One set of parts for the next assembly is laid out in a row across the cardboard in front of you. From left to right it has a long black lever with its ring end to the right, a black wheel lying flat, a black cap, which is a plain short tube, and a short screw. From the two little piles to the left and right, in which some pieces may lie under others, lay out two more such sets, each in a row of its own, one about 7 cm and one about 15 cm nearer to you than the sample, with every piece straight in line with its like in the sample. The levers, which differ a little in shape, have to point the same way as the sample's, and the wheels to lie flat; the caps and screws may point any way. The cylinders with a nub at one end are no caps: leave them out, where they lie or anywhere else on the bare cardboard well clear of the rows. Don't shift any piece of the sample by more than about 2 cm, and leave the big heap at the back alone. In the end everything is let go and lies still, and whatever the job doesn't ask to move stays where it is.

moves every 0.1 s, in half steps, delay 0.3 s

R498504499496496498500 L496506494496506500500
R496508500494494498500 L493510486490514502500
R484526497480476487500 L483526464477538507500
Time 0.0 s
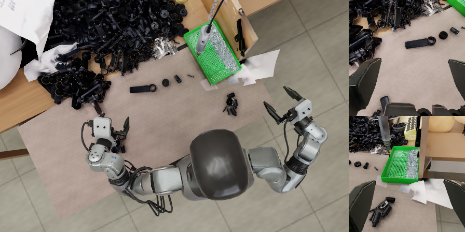C586 R581699280442528577581507558082e587698207 L445703263516561578599493484082e455699203

R473542497468460477500 L473538447468556514500
R463564495457442459500 L465546435463570521500e475422452
R458578491454434451500 L466546433464576523500e475410463
R456584490457428438500e562426584 L465544435468580528500
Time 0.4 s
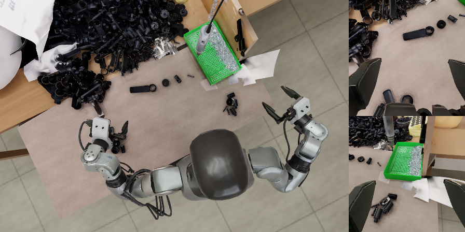C586 R579701280437536569575507565082e590695209 L443706258525569569596493473082e453695200

R457586488466426433500e547422597 L463546436473580532500
R459584489478426429500 L462548433479582539500
R461584490486428431500 L460550430480582541500
R468574488495436437500 L468536449487562534500
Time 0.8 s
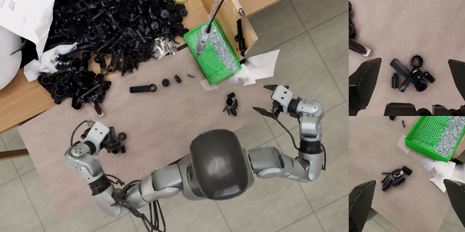C586 R571713279434570527544507589082e601685222 L436716246535587535576495435082e449682193

R478568486500444441500 L478522464491542525500e497470497
R491552485500464461500 L489508484497520512500e497466497
R500534489500478474500 L494500498500508504500
R508516492499492487500 L498496510506502501500
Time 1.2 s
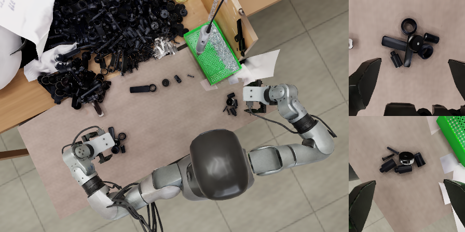C586 R563725279461592500504501600082e604676239 L431723235526596511543499410082e449677193

R503502503503496493500 L498496504
R503498508 L499496502
R502494512 L499496502
R502494512 L499496502
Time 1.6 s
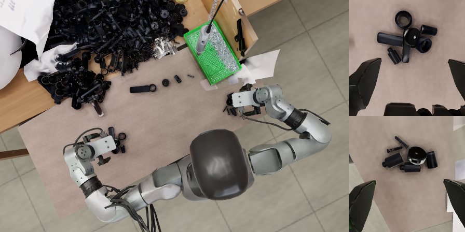C586 R562731276475597495490503599082e602676245 L430724234523597508537499407082e448674193

R502494512
R500496509
R502496505
R501498503
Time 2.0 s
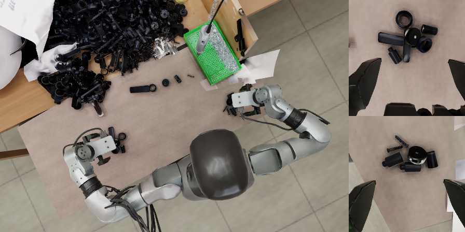C586 R562731277476597495490503599082e602676246 L430724234522597508537499407082e448674193

hold
hold
hold
R496502498501494498460 L502502501502492501467
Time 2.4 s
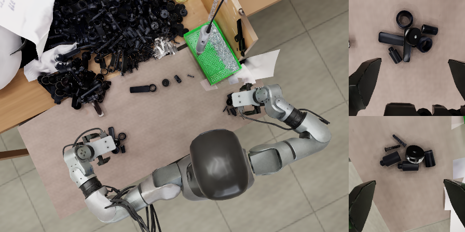C586 R563730277476597496490502599082e602676246 L430724234522597509537500407082e448674193

R491506496502488496460 L503502499502484501467
R474520484501468487460 L509504500505464504480
R462534472502450481474 L511506500507450509500e520486463
R453544462504438476486 L515508500507438514500e525486458
R457550459506434472500 L517506505509434515500
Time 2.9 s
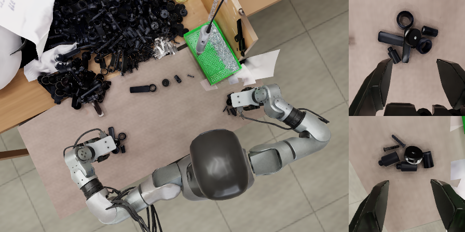C586 R561731278478598497485500599043e601676247 L430724234522597511544501410051e449674191

R458552460507438475500 L517504505509432515500
R466552463508444477500 L516506498504434515500
R483546475506464485500e469518526 L515508496503436514500
R494542484502480490500e480508515 L515510491501436513500
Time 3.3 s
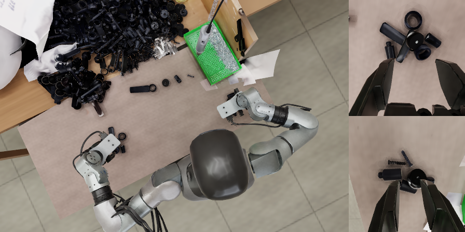C586 R552736274492600497451499587023e595681255 L433726233509597522573508432050e453673184

R505538489498494495500 L516512487497442512500
R502536490 L515512485495446511500
R499526493 L514512482494458508500
R497518492 L511512481493468506500
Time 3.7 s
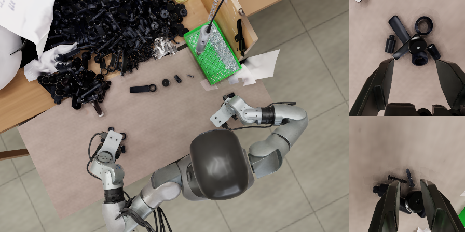C586 R549743271500600500435500576023e590685259 L435727234492596526592517465050e455677183

R499510493 L507508483492484503500
R499506493 L505506489495494502500
R497504492 L502502494
R497504492 L501502498
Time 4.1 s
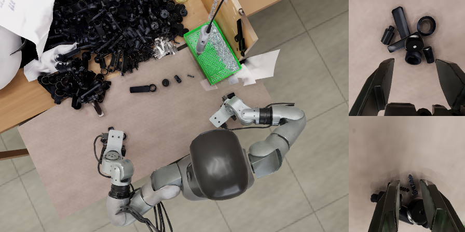C586 R549747271501600499435501576023e589686259 L438728233482596522597521487050e454684186

R497504492
R499504493
R499504493
R497504492
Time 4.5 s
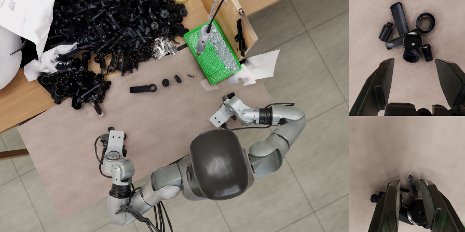C586 R550747271501600500435501576023e589686259 L438729232482596521597521488050e454684186

R497504492
R499504493
R499504493
R497502492498498499477 L499504502
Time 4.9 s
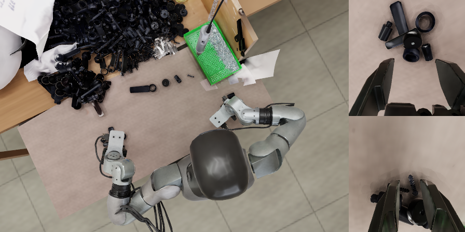C586 R550747271501600500435501576023e589686259 L438729232481596520597521488050e454684186

R499502493498498499477 L498510504500498500500
R495502496500498500489 L494522508500496500500
R495502496499498502495 L491534511498494499500
R497496497499498502495 L491544511499494497500
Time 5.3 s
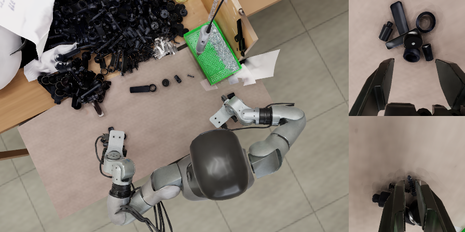C586 R550747270501600499435502576008e589686259 L438729232481596520597522488050e454685187

R497492497499498502495 L493548512499494497500
R498476495 L494546508
R497462497 L495542507
R498452499 L497532503
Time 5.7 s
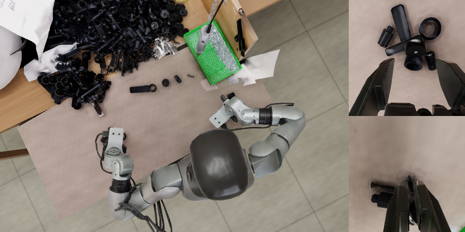C586 R549747271501600500434501575006e589686259 L437734234480596519597522491050e454688189

R498450499e502464516 L498526504e499498502
R499462497e502466516 L498516504e497494501
R501474492 L505512504
R501492487 L504508502
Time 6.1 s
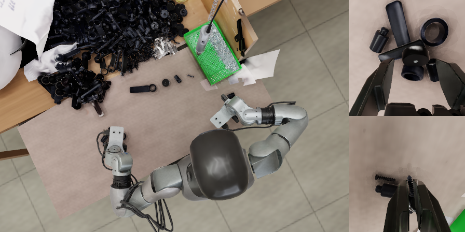C586 R549741271501600500434500575006e590683260 L435741235480596518597522492050e455691190

R502496494 L504504502
L504502502
L504502502
hold
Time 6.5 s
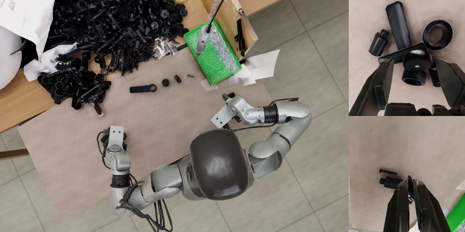C586 R549737270500600499434501575006e590680262 L435742236480596519597522492050e455690190

hold
hold
hold
hold
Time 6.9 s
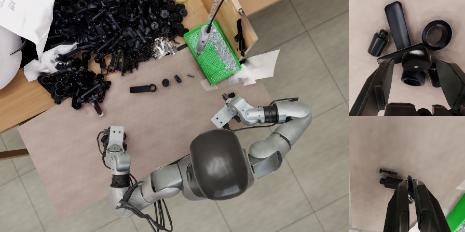C586 R549737270500600499434501575005e590680262 L435743236480596519597521492050e455690190

R491498505 L500500500500500500460
R483498508499500502495 L500500500500500500460
R454500526496502505495 L500500500500500500464
R430502541492502508495 L500500500500500500471
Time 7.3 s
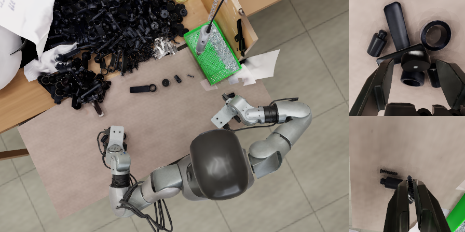C586 R549736270500600499434501575005e590680262 L435743236481596519597521492043e455690190

R405500557491502511495 L500500500500500500471
R404502561489504510495e419500545 L500500500500500500471
R401506562486504511495e414496541 L501494498
R405512559486504511495 L501490498
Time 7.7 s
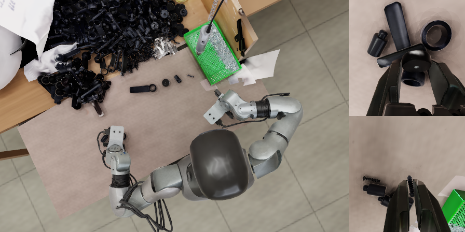C586 R539736275497600497433500574005e583682267 L435743236481596519597521492030e455690190

R427522542488504508495 L500480500
R449524537493504506495 L500472500
R474528524 L498464499
R487530514 L498462499e487472501
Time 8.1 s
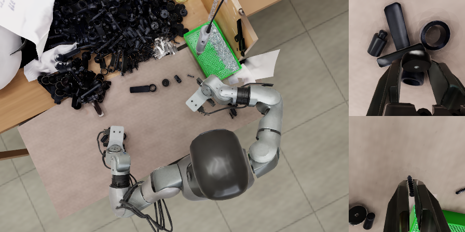C586 R522738284490599489433502574005e569683273 L436742236481596519597521492030e454690190

R495526507 L498466499e486472503
R496524505 L500470500
R496516505 L500478500
R496512505 L498484499
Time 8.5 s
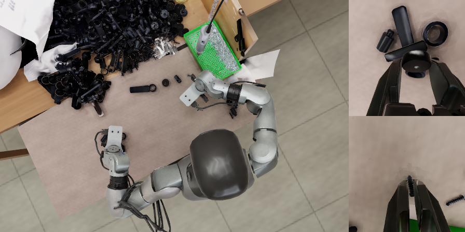C586 R518743287489599487434503575005e563685273 L435736236481596519597521491030e453687191

R495504502 L500492500
R495502502 L498494499
R497500503 L498496499
R495500502 L498496499
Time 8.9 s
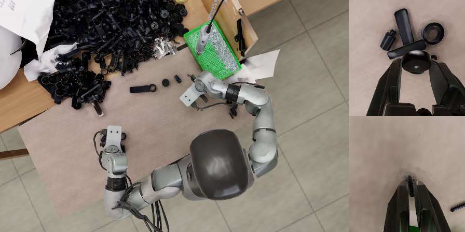C586 R518746287489598487434503575005e562686273 L436733236481596519597521492030e452685191

R497498503
R497498503e498492504
R497498503
hold
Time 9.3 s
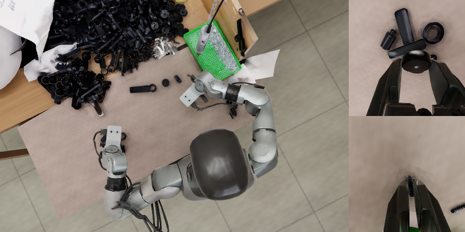C586 R518746287489598487434503575005e562686272 L436733236481596519597521492030e452685191

hold
hold
hold
R499498502502500501527 L506500502498504499490
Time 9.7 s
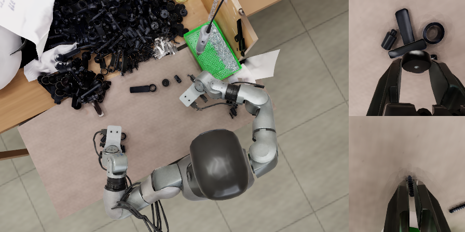C586 R518746288489599487434502575005e562686273 L435733236481596519597521492030e452685191

R499500502502500501527 L511502505498508499490
R500498500500500500520 L540502518494532498490
R500496500 L565504531492552494490
R500488500 L595504543487576494490
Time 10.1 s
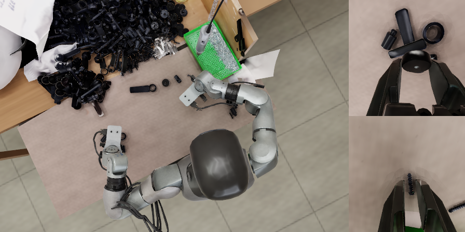C586 R517746288488599488434502575020e562686273 L436732236481596519597521491030e451684191

R502482501 L610508548483584493490
R504470502 L608510538481580494490e467458590
R501460503499498502500 L597516523478568495490e477462593
R508456501499492502500 L587522505476558494490
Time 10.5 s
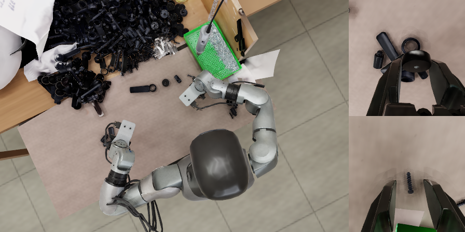C586 R518745288488599488434501575032e562685273 L446732243488597519589520458030e448680197

R514458502499486502500 L581522505477554497490
R527466499499472502500 L574526495473554501490
R538472499499462502500 L567522501475556507490
R548482499497450501500e537464501 L569518506477562512490
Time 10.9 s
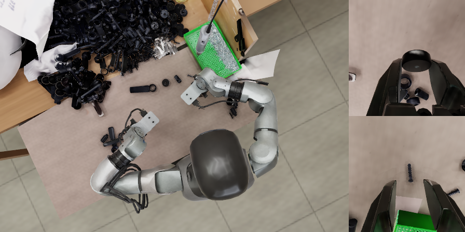C586 R519739289489599488433502574032e564682274 L462731253496598518563516424030e444675215

R551488498497444501500e532466501 L576516511477568512490
R555496493496442498500 L587520516475576517490
R559500495496444498500 L595520526479584519490
R557498499498442499500 L580526531486572518490
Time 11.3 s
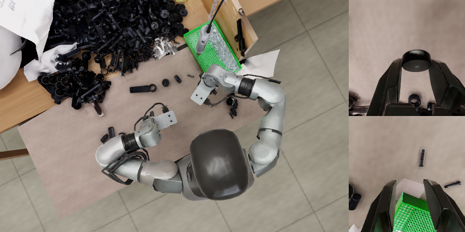C586 R527734290492599486417502556032e570677275 L477732258499599512530511405030e448677234

R560496502501444498500 L554530526491554516490
R563496501501444498500 L527534518496530509490
R565496502499444497500 L513530516500516504490
R565498502499440497500 L501528513503504503490
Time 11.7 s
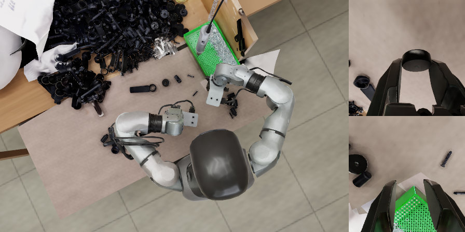C586 R536733289498598482403503525032e574673274 L494735263494600502483501402030e462673254

R569498502499440497500 L502526510e514504508
R563498501499450497500 L502520512e512500507
R552496501499460497500 L501516507
R533496504501474498500 L502508510
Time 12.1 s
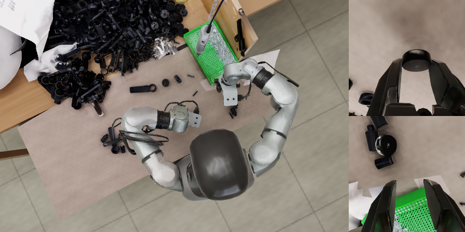C586 R546733289504598483400503491032e576671274 L496741264491600500474498403030e466674257

R525498502501484498500 L503506508
R514500502501492498500 L500500509
R510502502 L501498507
R506502501 L502496510
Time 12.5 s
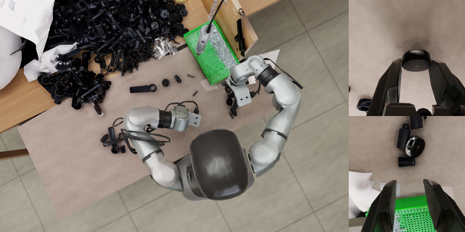C586 R553732289509598484406504467032e577670273 L496744264491600500474498403030e468675258

R504502500 L502496510
L501496507
L502498505
hold
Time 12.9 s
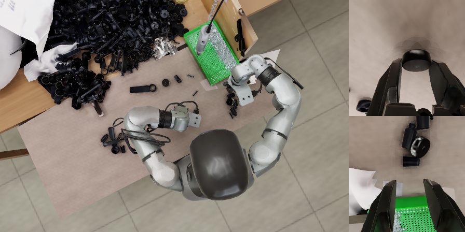C586 R555732290510598485407504465032e578670273 L496744264491600500474498404030e468675258

hold
hold
hold
hold
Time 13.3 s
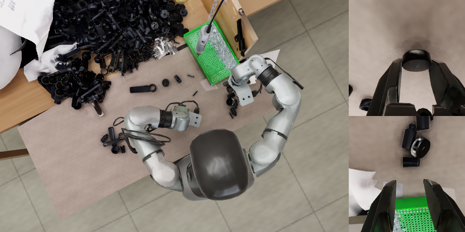C586 R555732290510598485406504465032e578670273 L496744264491600502473499404030e468675258

R501504498500502500513 L500500500500500500514
R499508497500502500513 L498500499500500500514
R500516496500500500508 L500488500500500500512
R500520496 L500478500
R498530490 L500458496
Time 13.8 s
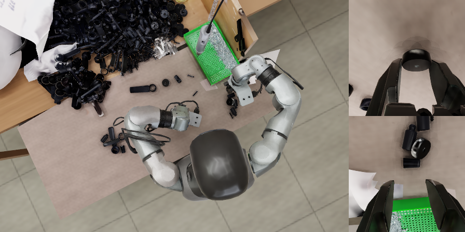C586 R555732289510598484406504466040e578671273 L496744265491600502473499404036e468675258

R498536490 L499446493
R497538492 L477446483503484499500
R495536496503498499500 L457456473504472500500
R496530498 L425470461510454502500
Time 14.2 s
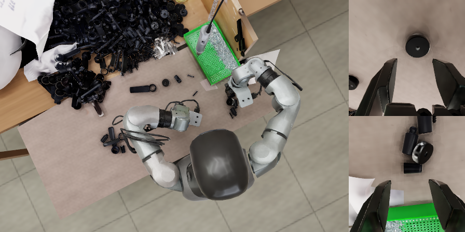C586 R556737288510598484406504467045e578673272 L496739265491600503473501404043e467672258

R498528499 L409480454514446504500e429502437
R500520500 L383484443515434506500
R500518500 L374484434515426506500
R500512500 L367486429515424511500
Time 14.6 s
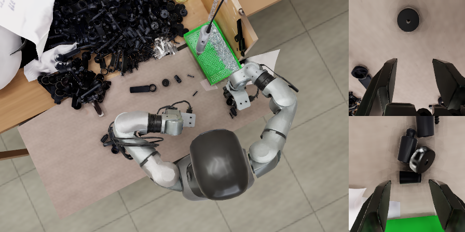C586 R555743287510598484406504466045e578677272 L487732261489599506493505400043e459670251

R498510499 L369484434517424512500
R498504499 L387488444515432511500
R496502498 L395490454514440513500
R498502499 L433498469508460508500
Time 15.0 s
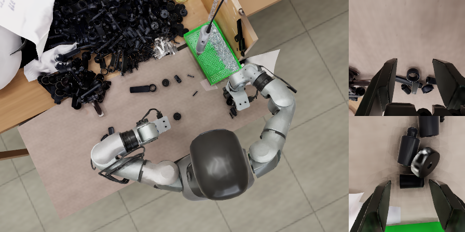C586 R556745287511598484406505466045e577678271 L462729249478597508540516410043e446666230

L458500482505476504500
L487504490500490500500
L491504490
L497504492
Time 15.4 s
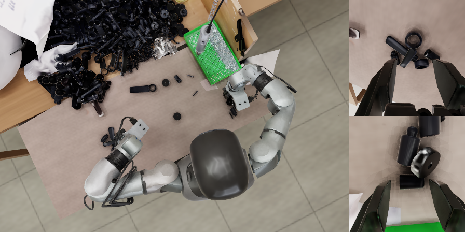C586 R556746287511598485406505466045e577678271 L446727242469595507565526429043e445659213

L498504490
L498504490
L500504491
L499502493
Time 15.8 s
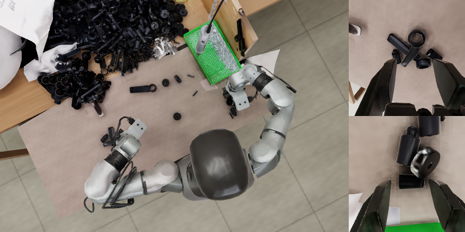C586 R556746287511598485406505466045e577679271 L444727242468595507567528431043e445658212

L498502495
hold
hold
hold
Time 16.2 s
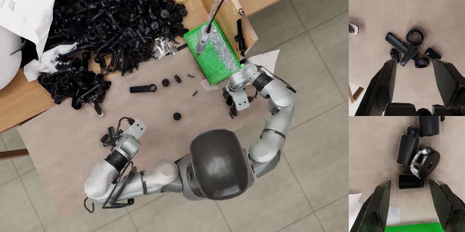C586 R556746287511598485406505466045e577679271 L444727241469595506567526431043e445658212

hold
R500500500500500500460 L497506503500502500507
R500500500500500500460 L497514503500502500507
R500500500500500500469 L492530508500504500500
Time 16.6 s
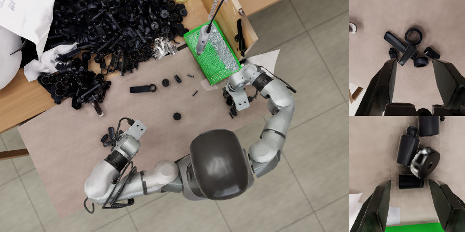C586 R556746287511598485406505466045e577679271 L444728240469595505568526431043e445658212

R500500500500500500474 L491544511501506498500
R500494500500500500474 L485552515
R500488500500500500474 L483554514500504500500
R498472499 L486548511
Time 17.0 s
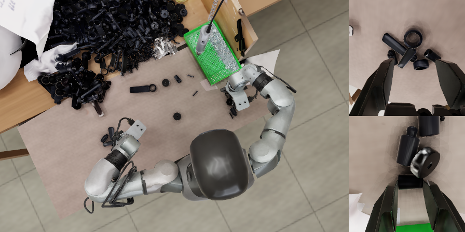C586 R556746287511598485406505466027e577678271 L444731241469595505567525430049e445660213

R497458501 L487542510
R497450501 L491530507
R496450498 L493522506
R497460497 L494514504
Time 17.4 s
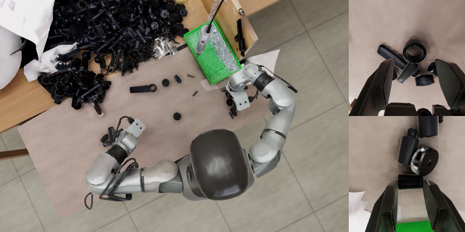C586 R556743287511598485406505466027e578677271 L441740242470595505565524428049e444664216

R495472496 L497510503
R497484497 L500504504
R498492499 L501502503
R499494502
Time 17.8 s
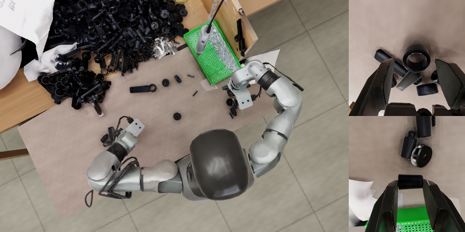C586 R556736287511598485406505466027e580673272 L440744243470595505566524429049e444666218

R498494504
R499496502
R499496502
R499496502
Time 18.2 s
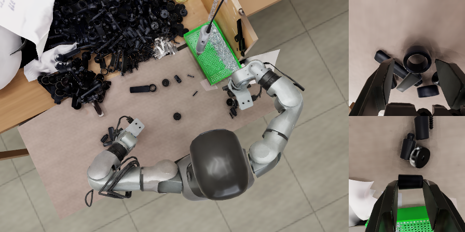C586 R555735286511598484406505466027e580672272 L440744243470595505565525428049e443667218

hold
hold
hold
R492500499500504500490 L500500500500502500460
R483500495498506499490 L500498500500502500460
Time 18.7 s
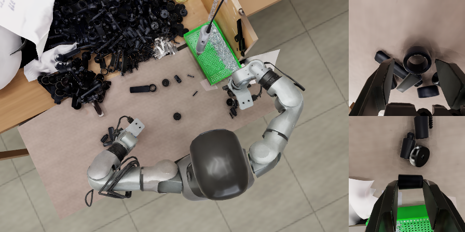C586 R555735287510598484406505466027e580672272 L440745243470595505565525428049e443667218

R449502478492520499490 L500498500500500500464
R416504463485532500490 L498498499500500500468
R384504450480544500490 L498500499500500500468
R375502446478552499490 L500500500500500500468
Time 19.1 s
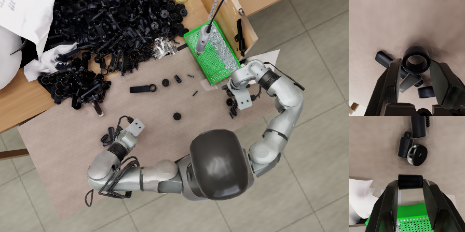C586 R554734286511598484405505469027e579672272 L440745243469595505565525428032e443667218

R366502442475556502490 L499496502
R367502444475558502490 L500492500
R376508450479554504490 L500484500
R385512459482550505490e436518501 L501480498
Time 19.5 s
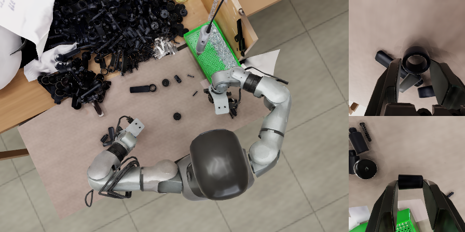C586 R534735278504596471400502492027e571675275 L440744243470595505565525428032e443666218

R423520475489536504490e455512498 L502470501
R459528489495522502490 L503462499
R485532495497510501490 L503458499
R491534496 L503458499
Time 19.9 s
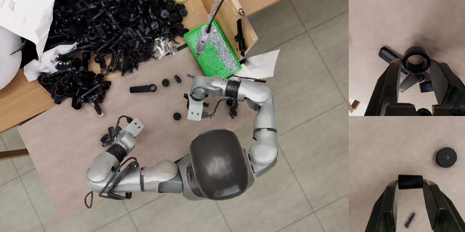C586 R513737269492591460402501521027e560680275 L439742243469595506565525428032e444665217

R496530498 L502464501
R496526498 L502470501
R499518497 L502480501
R499512497 L501484503
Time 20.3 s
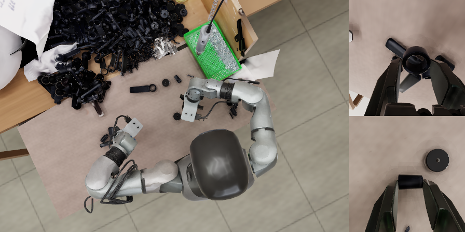C586 R510742268489590459404501529027e557682275 L440735243470595505566525429032e444661214

R499508497 L499490502
R497506497 L499494502
R495504496
R496502494
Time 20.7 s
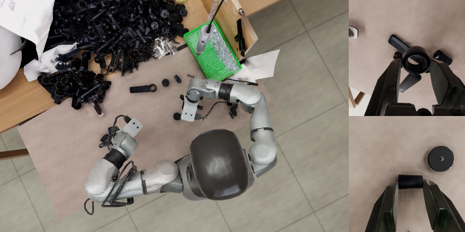C586 R510744269489591459404501529027e556684274 L440731243470595505565524428032e445659212

R498502495
R499502497
hold
hold
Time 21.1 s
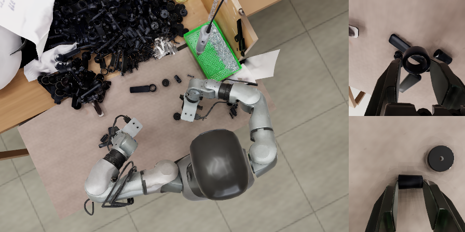C586 R510745268489591459404501529027e556684274 L440731243470595505565524428032e445659212

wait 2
R500500500500500500514
R500500500500500500514
R501490503500500500512 L506502507501502498490
R500482504 L512502512499504497490
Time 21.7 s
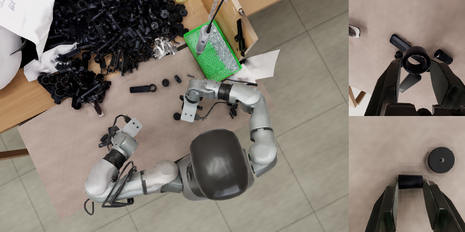C586 R510745268489591459404501528027e556684274 L440731243470595505565525428032e445659212

R502462510 L542502540494514493490
R503444514 L565502561489520491490
R522442519503520499500 L588502580483526488490
R539446517504536500500 L587500581480526491490
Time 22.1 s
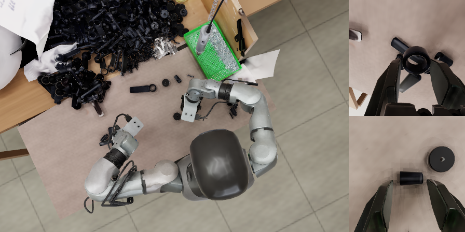C586 R510743269489591459404501528040e557683274 L442731245471595506563524426032e445661215

R571462518511566496500 L591500587478528490490
R586474509513584495500 L584502587478528495490
R605482509513600490500 L572512579480524496490
R612480514514606489500 L567524573482522496490
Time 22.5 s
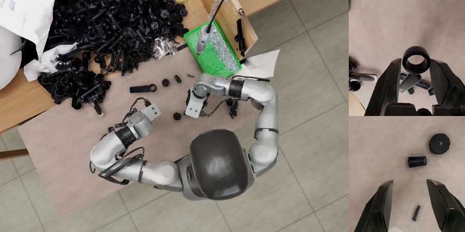C586 R516735273485592464410502543040e566677275 L459731261480598503548513413032e447667234

R617480516511608485500 L538534549488512497490
R618482519508608482500 L521538531494508499490
R608484517505598483500 L503540514
R594484515503588484500 L502540510
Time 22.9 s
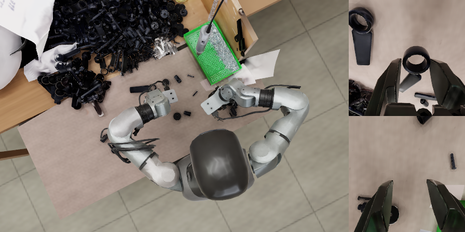C586 R536732276476596484451502587040e586671268 L473734274483598494534500406032e458669251

R561488509500558489500 L499530508
R538492508501536494500e512502483 L500522511
R519496506501516498500e507506490 L500512509
R512496507503508497500 L501508507
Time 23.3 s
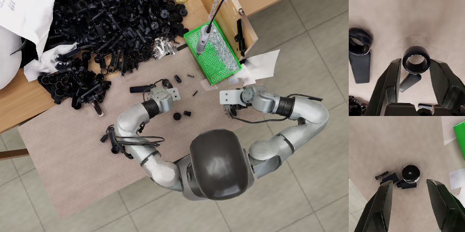C586 R554730278481598499506502600040e595667259 L474742276483598491532497405032e462673254

R505494509 L501502507
R507498505 L504500506
R505498504 L504498506
R505498504 L504498506
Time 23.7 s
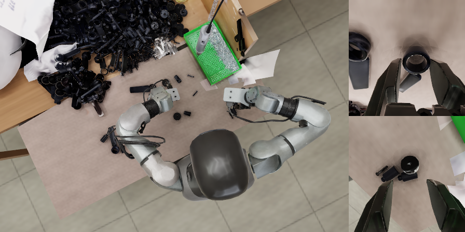C586 R557730278483598501517502599040e596667258 L474744276483598492532498405032e462675254

R503498503 L502498505
L502498505
L500498504
hold
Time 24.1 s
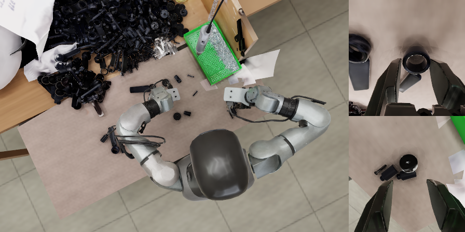C586 R557730279483599501517502599040e596667258 L474744276483598492532498405032e462675254

hold
hold
hold
R500504500501502498509 L500500500500500500514
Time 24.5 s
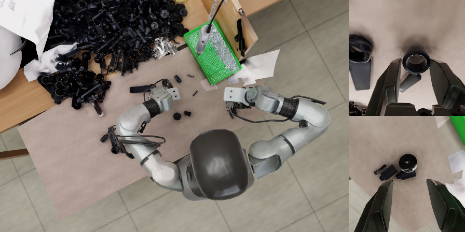C586 R558730279483599502517501599040e596668258 L474744277483598493532498405032e462675254

R498506499504504495509 L500500500500500500514
R494510498508506492505 L502490501500500500512
R492514492508508491500 L502480501
R494518493508510486500 L503462497
R497518492509510484500 L505450493
R499516493508510486500e474530519 L494450478501500494500
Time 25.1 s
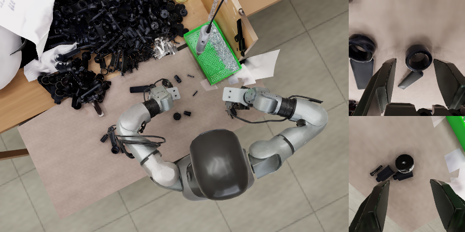C586 R557731279487599507519496598048e595670259 L474743278483598494532500405045e462674254

R501514492508510486500e479512517 L482458462502500490500
R500518489506510487500 L460478432504504480500
R495524482502508486500 L450492415507510475500
R497526486502508486500 L443502401509512469500
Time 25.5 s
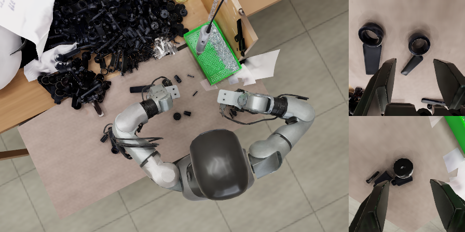C586 R556733280495599516524486596048e591677262 L473735277484599495533501405045e459668251

R497526486501506487500 L442504398509516469500
R498528488501506492500e486496511 L446506403506516470500
R498528490500504496500e489494510 L452506409506518472500
R500530491 L454508415506518472500
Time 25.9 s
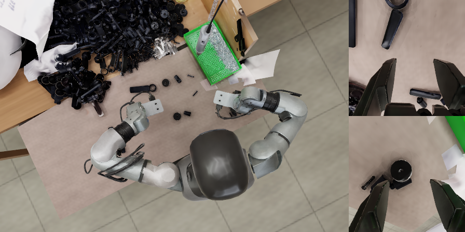C586 R555736280504598522528478594048e587679265 L460732262497600501535502406045e447662230

R503532493 L447506416505514474500
R500526496 L449504417505512474500
R499520497e494492508 L447502416504510476500
R497514497e493486510 L448502419503506477500
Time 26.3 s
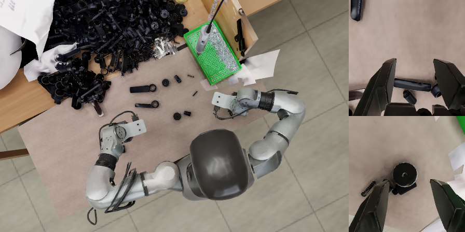C586 R555740279507597523529476593048e585679266 L449732247513599507529503404045e446658208

R501514494 L450502424502504479500
R502512490 L467500444501500483500
R502506494 L479500463500498489500
R501504494 L491500476498496495500
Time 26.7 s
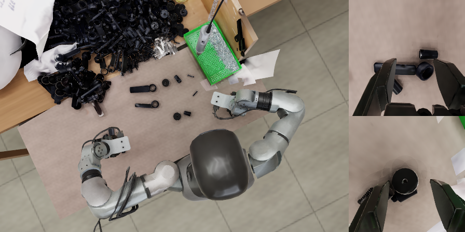C586 R555743280507597523529476593048e585678267 L440733235527596509523503403045e447657203

R501504494 L496502483
R501504494 L499502487
R500502496 L498502488
R500502496 L498502488
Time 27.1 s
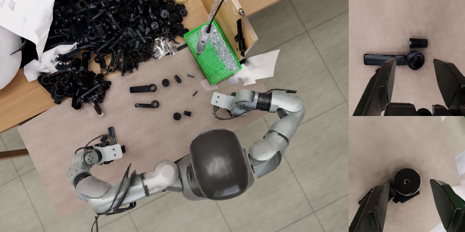C586 R555743279507597523529476593048e585678267 L436732230532594510522503402045e446659206

L498502488
L500502491
L501500494
L500500496
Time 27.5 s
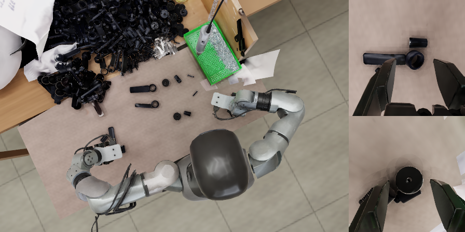C586 R556744279508597522529477593048e585679267 L436732230532594510522503403045e446659206

hold
hold
hold
hold
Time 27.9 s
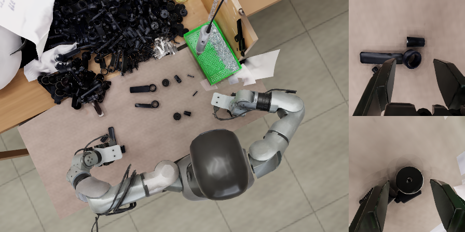C586 R556744279508597522529477593048e585679267 L436733229532594509523502403045e446659206

R500500500500500500460 L503504499503500499500
R500500500500500500460 L506508501
R500500500500500500465 L513518501508500501500
R500500500500500500470 L517526501510500502500
R500496500500500500470 L520536498509502504500
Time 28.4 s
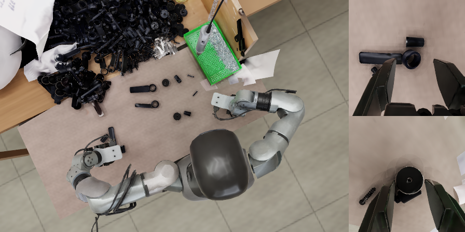C586 R556744279508597522529477593033e585679267 L436733229533594510524502403045e446659206

R500490500500500500470e497480507 L520542498507500503500
R500476500e498470510 L518540499
R501464498 L512536498
R503462493 L507530499
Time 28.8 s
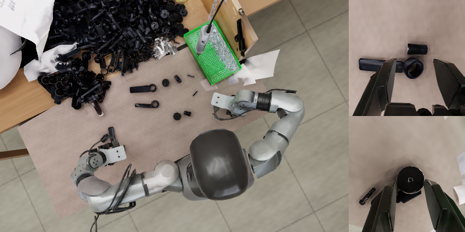C586 R555744279508597522529477593031e585678267 L439737230532594516524508403045e446659207

R502458494 L503528497
R501466498 L499520497
R498474499 L499514497
R500486500e498476506 L497506497
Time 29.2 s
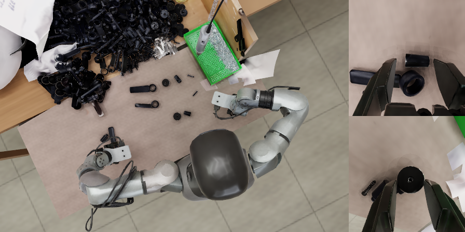C586 R555738279508597522529476593031e585673268 L442743230532593517524510403045e445662210

R499490502e498480504 L497504497
L497502497
R503502497
hold
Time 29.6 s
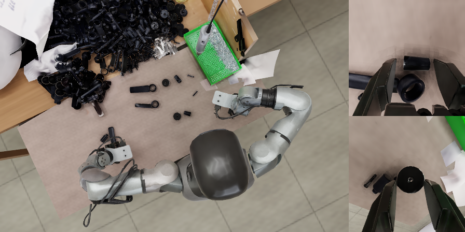C586 R555734279507597522529476593031e585670269 L442746230531593517524510403045e444663212

hold
hold
hold
R493500501499498502490 L498500499500502500460
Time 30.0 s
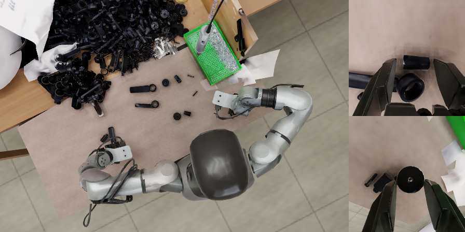C586 R555734279507597522529477593031e585668269 L442746230531594517524510403045e444663212

R486500503500496504490 L500500500500502500460
R447500505499486517490 L502500501500502500469
R410500511499478528490 L503500499500500500472
R369500515497468542490 L500500500500500500472
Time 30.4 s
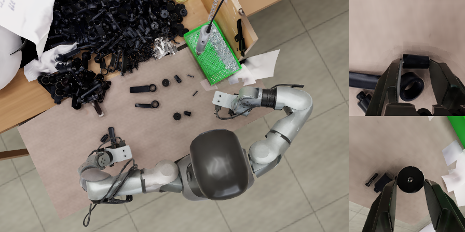C586 R555734279507598521529478593030e584669269 L442746230531594517524510403030e444663212

R350498518494462550490 L498500499500500500472
R337494525494460554490 L500496500
R334494526491458555490 L502494501
R333494528489456554490 L502488501
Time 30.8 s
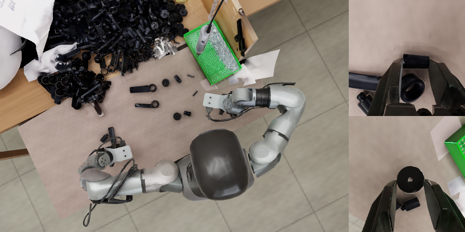C586 R539735278487598516518486597030e580672272 L442746230531594517524510403029e444663212

R340496526487454551490 L500484500
R363502523488458543490 L500476500
R387508523491466535490 L502470501
R432516521497480523490e451538492 L501466503
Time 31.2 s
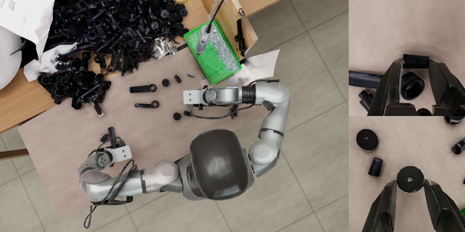C586 R511735280454589500496498600030e571676274 L442744230531594517524510403029e445662211

R462520516499490513490e470534489 L503466503
R487522516502498505490 L503472503
R486518511504498506490 L503476503e507484494
R492516509 L502484505e504488502
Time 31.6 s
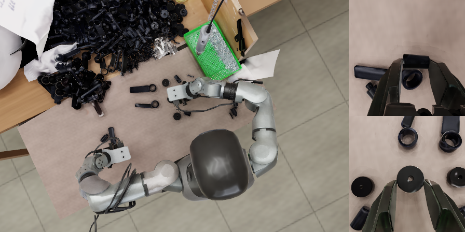C586 R494739282440578483477503597030e560682274 L442739230531594517525510404029e446659206

R493512506 L502484516
R494508504 L501486527511502500490
R493504501 L500492511
R493498501 L501496507
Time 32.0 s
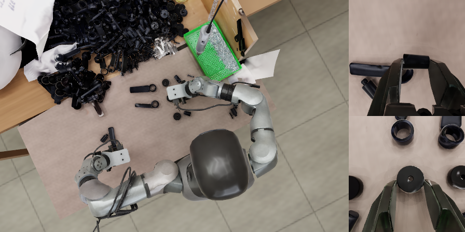C586 R493743284439577484477502597030e558686273 L442736227531594514524507403029e447657204

R494496499 L500498504
R494496499 L500498504
R494496499 L500498504
R494496499 L500498504
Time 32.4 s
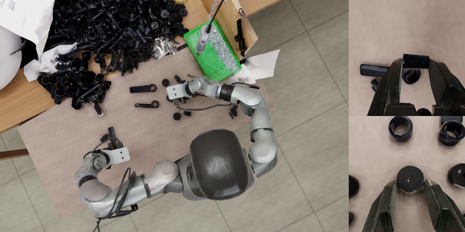C586 R493745284439577484477502597030e557687272 L442735229531594516523509403029e447656204

R494496499
R496496500
R497496501
R497496501
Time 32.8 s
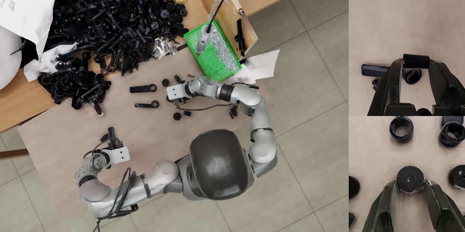C586 R492745284438577484476502597030e557687272 L442735230531594517523510403029e447656204

R497496501
hold
hold
hold
hold
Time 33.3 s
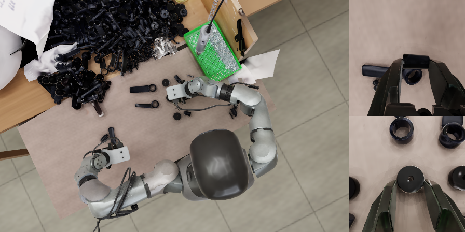C586 R492744284438577484476502597030e557687272 L442735230531594517523510403029e447656204

hold
R500500500500500500514
R500500500500500500514
R506490502500500500512 L502500501
R509480504 L505500504
R520462504 L522500520
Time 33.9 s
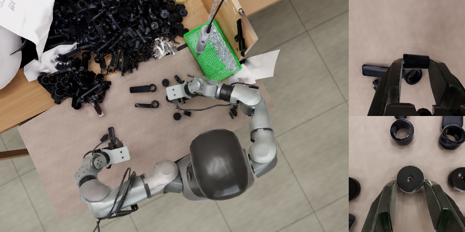C586 R492744284438577484476501597036e557686273 L442735230531594517523510403029e447656204

R526450500498498499500 L536500533499500497490
R547454492500482489500 L562500558497500497490
R560464478504466482500 L581500575495502496490
R596484461512440468500 L602500592495502496490
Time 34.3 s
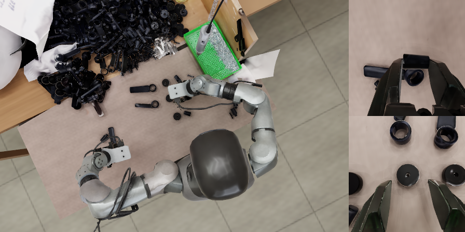C586 R494740285439577485476500597043e560684274 L444735232530594517524510403029e447656204

R623500449521418457500 L612498599496504494490
R638506438531400454500 L613498601495502496490
R650508437539394456500 L611498601495500496490
R653508438546396463500e571458477 L609496600495500496490
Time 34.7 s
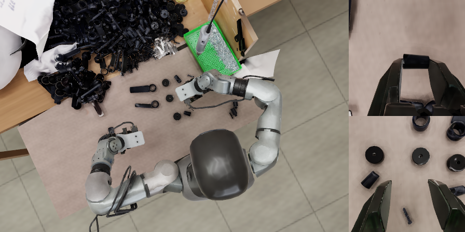C586 R507733282453585476454500589043e567675276 L458735245533593515523508403029e446658208

R650506437549394469500e578466466 L607496601494498498490
R632504442548400480500 L601494603496498498490e531558618
R621502448548406486500 L601494605497496497490e549560613
R601504453540422493500 L588488604502496496490
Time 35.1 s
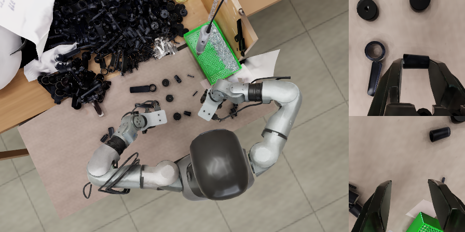C586 R532732273490598483411499546043e577665273 L479735263538592510520503402029e445665225

R585504454533432499500 L579484600
R555506463518452499500 L553498573503496499490
R535508469509468500500 L538506554
R515510476498484499500 L517512536
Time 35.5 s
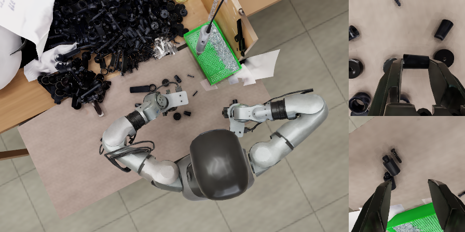C586 R552731267500599510400500497043e591659264 L498737278540591506519498402029e452675244

R515508480496496498500 L511516524507502499490
R510508482494500498500 L508518517507504499490
R509508484494500498500 L507518514507504499490
R509508484493502497500 L509510515507504499490
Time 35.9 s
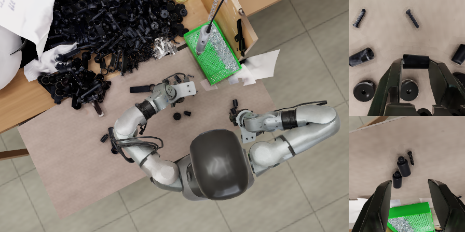C586 R557731265496598519402500478043e596657256 L503740285540591505522496402029e459678251

R512508483493502497500 L507506514507502499490
R508508486494502498500 L507500514507504499490
R506504492 L508498512507504499490
L508494512507504499490
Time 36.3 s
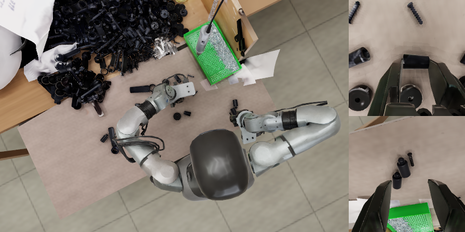C586 R557731264496598518403500478043e596657256 L503744285540591505522496403029e460681251

L509492510506504501490
L509492510506504501490
L509492510504502500490
L509492510504502500490
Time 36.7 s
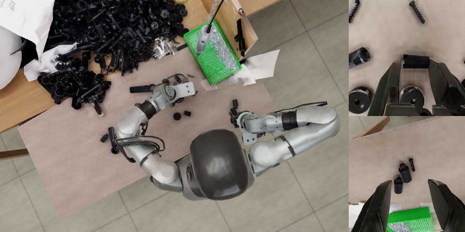C586 R558732262497599516402500479043e596657256 L503745286541591506522497402029e460682251

L505492509
L503492508
L501494507
L502496505
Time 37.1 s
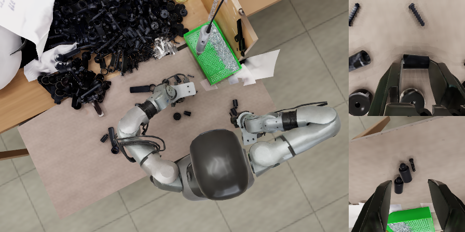C586 R558732262497599516402500479043e596657256 L504745286541591506521497402029e461682251

hold
hold
hold
hold
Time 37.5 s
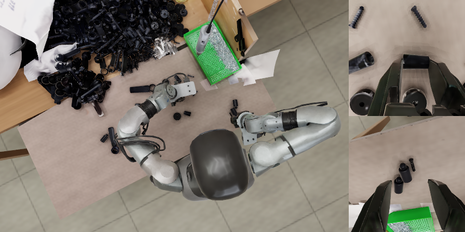C586 R558732262497599516402500479043e596657256 L504745287541591507521498402029e461681251

R500504500500500500477 L500500500500500500514
R500508500500500500477 L500498500500500500514
R497518501500500500487 L496488498500500500512
R497526501 L494478498
R497534503 L487460494
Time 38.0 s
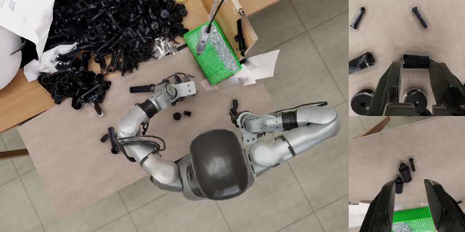C586 R558732262497599516402500479028e596657256 L504744287541591507521499402035e461681251

R498538506 L485448489498502499500
R499540508 L472452479497510503500
R499538508 L466464468496520505500
R500534509 L440480448496538514500
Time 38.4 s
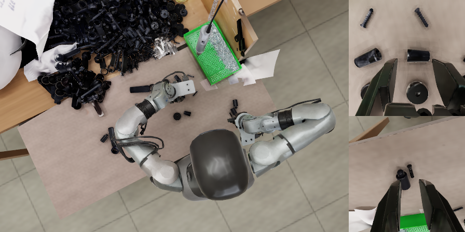C586 R557737262496599515402500478021e595661259 L502739288540591509521500402042e459678251

R500530509 L422492433498554521500
R501522507 L395498415501570529500
R500518504 L386500402502582531500
R501512503 L375500396505588533500e458478401
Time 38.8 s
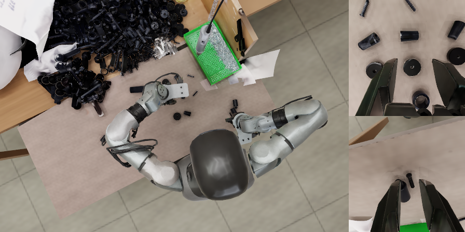C586 R557743262497599516402500478021e593666262 L493732282536593503508500400042e454672246

R501510503 L376502394506592531500e469480395
R501506503 L375500397513592530500
R500504500 L378494405518592528500
L389500404516586522500
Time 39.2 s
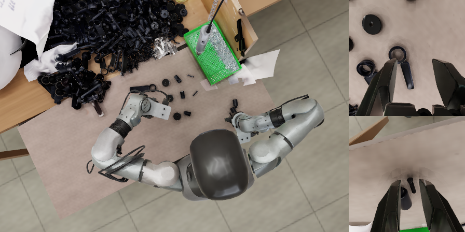C586 R557746263497599516402500479021e592668263 L472731267518598494465500406042e446665231

L394502404512580518500
L404504410509570515500
L411506413508560512500
L425508426507548509500
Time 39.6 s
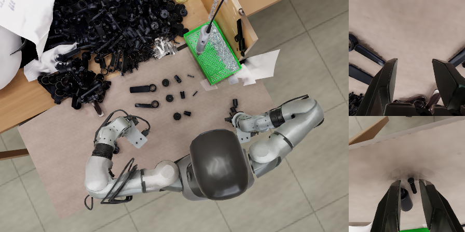C586 R557746263497599516402500479021e592668263 L451729253500600505423503436042e445659213

L435508434503540508500
L459508454500526504500
Re505504493 L473506466498514504500
Re506504492 L489506476497504501500
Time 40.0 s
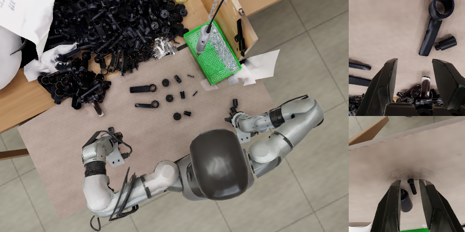C586 R557746263497599516402500479021e592668263 L437728243496599516406502467042e448655203

R498498506 L492506479
R499496508 L495508481494498499500
L497508481494498499500
L497508481494498499500
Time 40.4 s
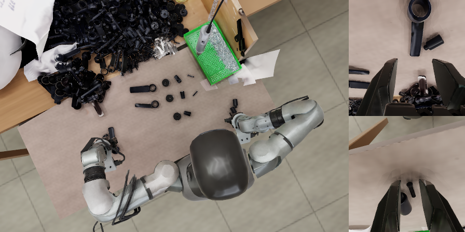C586 R557747262496599515402500478021e592669262 L433728240496598519403500477042e449654201

L497508481494498499500
L499504487
L499502493
L500502496
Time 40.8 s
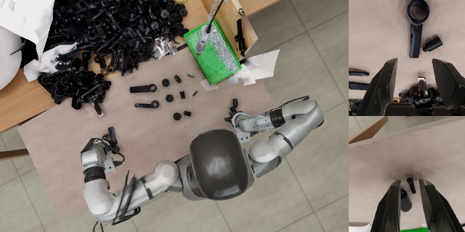C586 R557746263496599517402500478021e592669262 L433729239496598518403500477042e449654201

hold
hold
hold
hold
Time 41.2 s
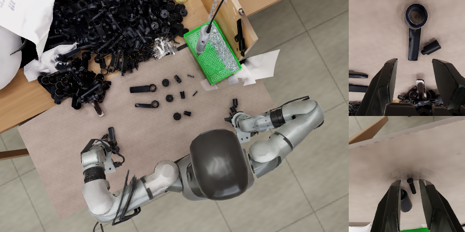C586 R557746263496599516402500478021e593669262 L432729238496598517403500477042e449654201

R500500500500498500479 L500506500494498498494
R500500500500498500479 L500512500488498497494
R498500499500498500492 L497526501475498493500
R500500500500500500493 L494534504463498490500
R500496500500500500493 L492544503458498491500
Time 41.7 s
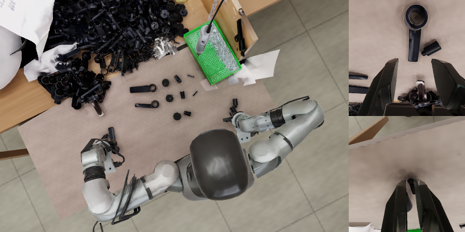C586 R557746263496599516402500478008e593669262 L433730237497599515403500477038e448655203

R498490499500500500493 L489546500457494492500
R498476499 L491540496471494496500
R498466499 L490534493483494499500
R498458499 L488526488493496501500
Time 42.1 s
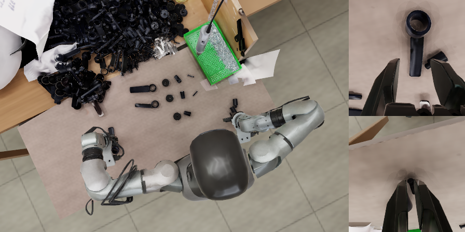C586 R557746263496599516402500478007e593668262 L433737239503600493402501478037e444661215

R497458497 L494526498
R498468495 L494518499
R498480495 L497512501
R497490497 L497506503
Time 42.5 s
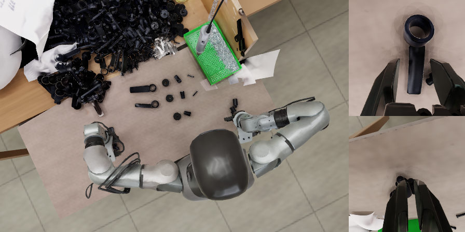C586 R557740264497598517402501478007e594664261 L432744237505598482403501476037e444667223

R498496499
hold
hold
hold
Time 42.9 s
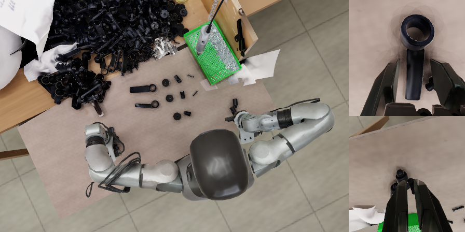C586 R557737263496599517402500478007e595661259 L432746237504598482403500476037e444668223

R491498500 L499498502502500501464
R483498504 L499498502502500501464
R450498511 L499498502502500501478
R421498516 L500498500500500500481
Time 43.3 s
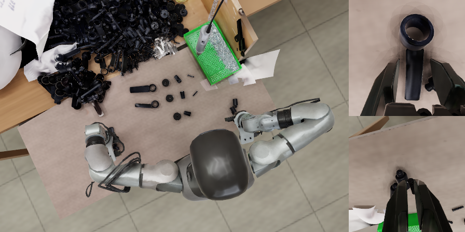C586 R557736263497599516402500478007e594662260 L432746237504598482403500476030e444668223

R401498522 L500498500500500500481
R398498528 L500498500500500500481
R398502530503506499493e411548544 L501492498
R397506531503506499493e409542533 L501486498
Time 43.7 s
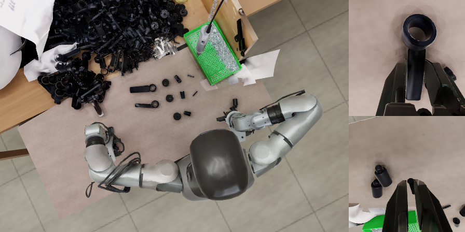C586 R547736264495599515403499475007e588666267 L432746238504598483403500476020e444668223

R419512530504506502493 L501474498
R443518525504506502493 L502466501
R472526520504506502493 L500458500
R484530513 L501454498
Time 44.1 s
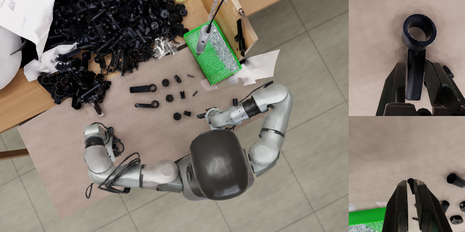C586 R529738267496599515403500475007e573675274 L432744237504598483403500476020e444667222

R493528510 L502458496
R494522508 L503464497
R492514508 L501474498
R493510506 L500482500
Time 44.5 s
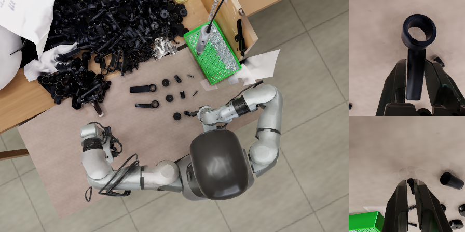C586 R525743268498599515402501478007e567678275 L431737238504599484403500475020e444663220

R493504506 L500490500
R493500506 L500496500
R491498505
R491498505
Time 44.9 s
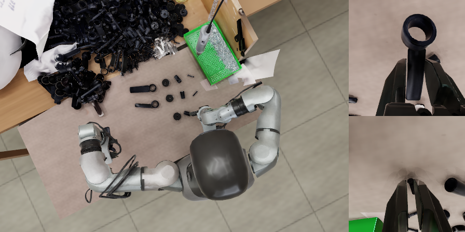C586 R525746269498599515402501478007e566680275 L432733237504598483403500475020e444662219

R491498505
R493498506
R496498505
R497498503
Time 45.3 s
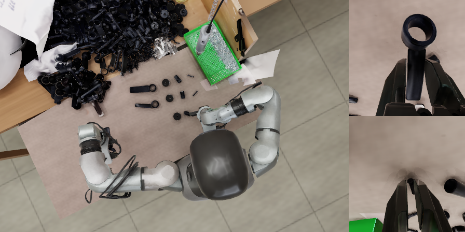C586 R525746269498599516402501478007e566680275 L432732237504598483403500476020e444662218

R497498503
hold
hold
hold
hold
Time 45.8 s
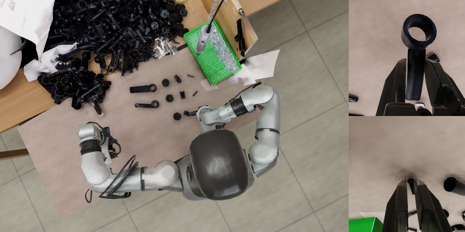C586 R524746269497599516402501478007e566680275 L431732238504598483403500476020e444662218

R500500500500500500525 L507500503500494500490
R501500498500500500525 L514500508500488500490
R501496498500500500519 L532500516503472499490
R501494498 L545500522504460500490
R500484496 L561498531505446498490
R502476496 L567498536507438499490
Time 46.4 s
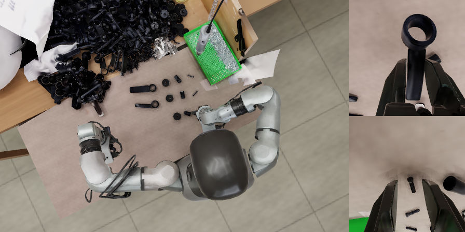C586 R524746270497599516402500478030e566680275 L433732238504598483404499472020e444662218

R504464495 L577498538505430498490
R508456492496502498500 L584498539505424498490
R518450495493508497500 L584500539503422499490
R526450496488514497500 L582500538503424499490
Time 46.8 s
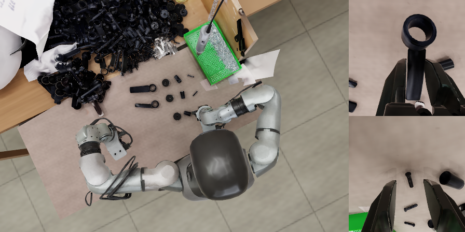C586 R523743269496598517403500477032e567678275 L441732243506599487417498445020e444661217

R541454500482524496500 L576500535502426501490
R552458501477530499500e553448488 L572498531499428502490
R559462504472536499500e561448481 L571500533499430502490
R563466501470536500500 L569504532500432504490
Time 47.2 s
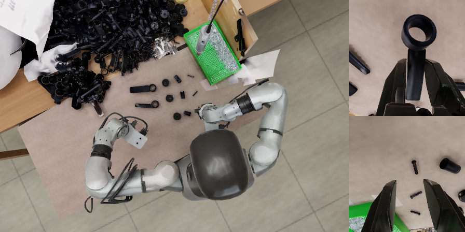C586 R527734270498599514401501483032e571673275 L454732250510599494447500415020e444661215

R564470499467536501500 L560514528500436504490
R561468505468538503500 L549522523499442506490
R549472504472532505500 L525530513498460504490
R540476502478528506500 L510536502498478504490e503536523
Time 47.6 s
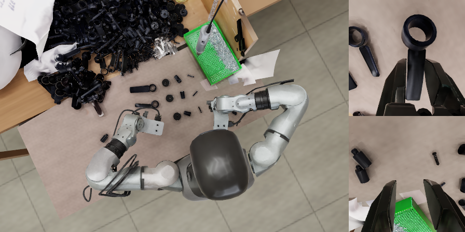C586 R538728272501600500400501505032e581664272 L467733256510599498483500401020e444663221

R526486500482518505500 L496536500499490502490e501532507
R520490500488514503500 L499532508
R509496500493508501500 L496518518506498502490
R507498499496506500500 L500516509
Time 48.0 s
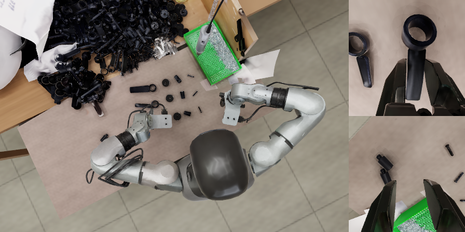C586 R546723273498599487403501523032e589660266 L473740256509600497504497400020e445669229

R504500500 L498510506
L497508503
hold
hold
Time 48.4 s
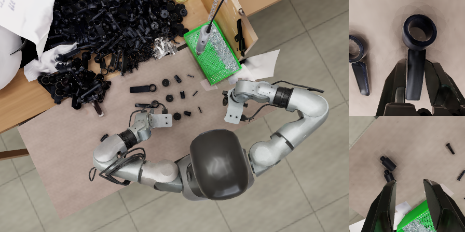C586 R548722273496599483403500526032e590659264 L472744257508600499506498400020e445672230

hold
hold
hold
L502498501502502501514
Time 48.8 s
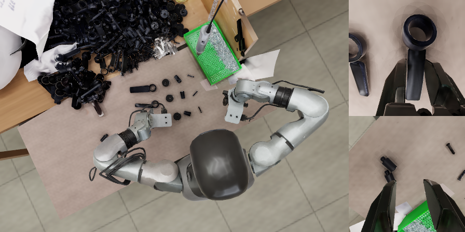C586 R548722274496598483404501527032e590659264 L472745258508600499506498400020e445673231

L502498501503502499514
L500488500500502500511
L497476501
L498454499
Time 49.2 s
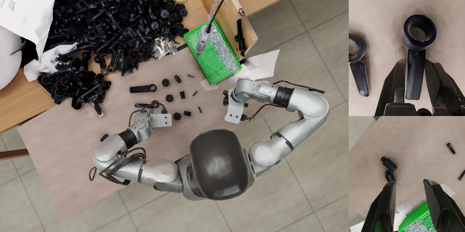C586 R548722274496598482404501527032e590659264 L472745258508600499506499400026e445672230

L500440496501498498500
L511428494501498494500
L521426492498500490500
L528432490497500488500
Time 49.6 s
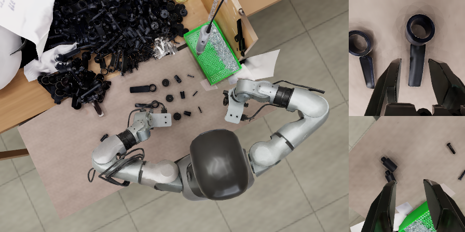C586 R548722274496598482404501528032e590659264 L472739259507600500505500400032e445670229

L531440489497500488500
L524458491498500490500
L518470493499500493500
L509486495
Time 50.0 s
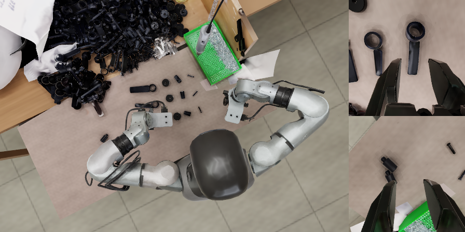C586 R548722274496598482404501528032e590659264 L475727258513599501505500400032e444664225

L503492497
hold
hold
hold
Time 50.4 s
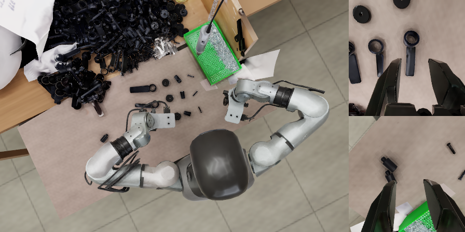C586 R548722274496598482404501528032e590659264 L477722257516599501505500400032e444662224

hold
hold
hold
hold
hold
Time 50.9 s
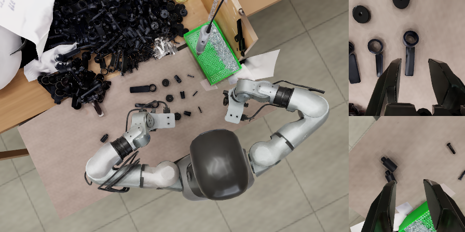C586 R548722274496598482404501528032e590659264 L477722257517599500505500400032e444662224

hold
hold
hold
hold
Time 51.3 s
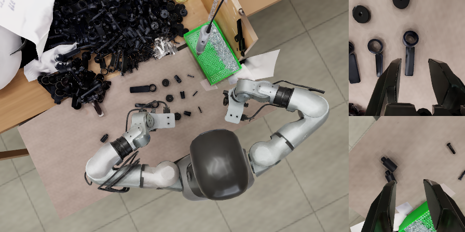C586 R548722274496598482404501528032e590659264 L477722257517599500505499400032e444662224

hold
hold
hold
hold
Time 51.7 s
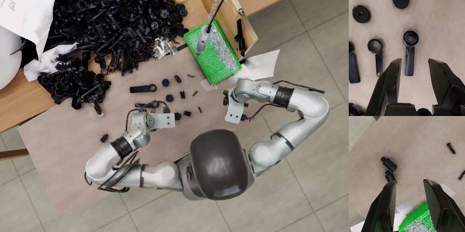C586 R548722274496598482404501528032e590659264 L477722257517599500505499400032e444662224

done
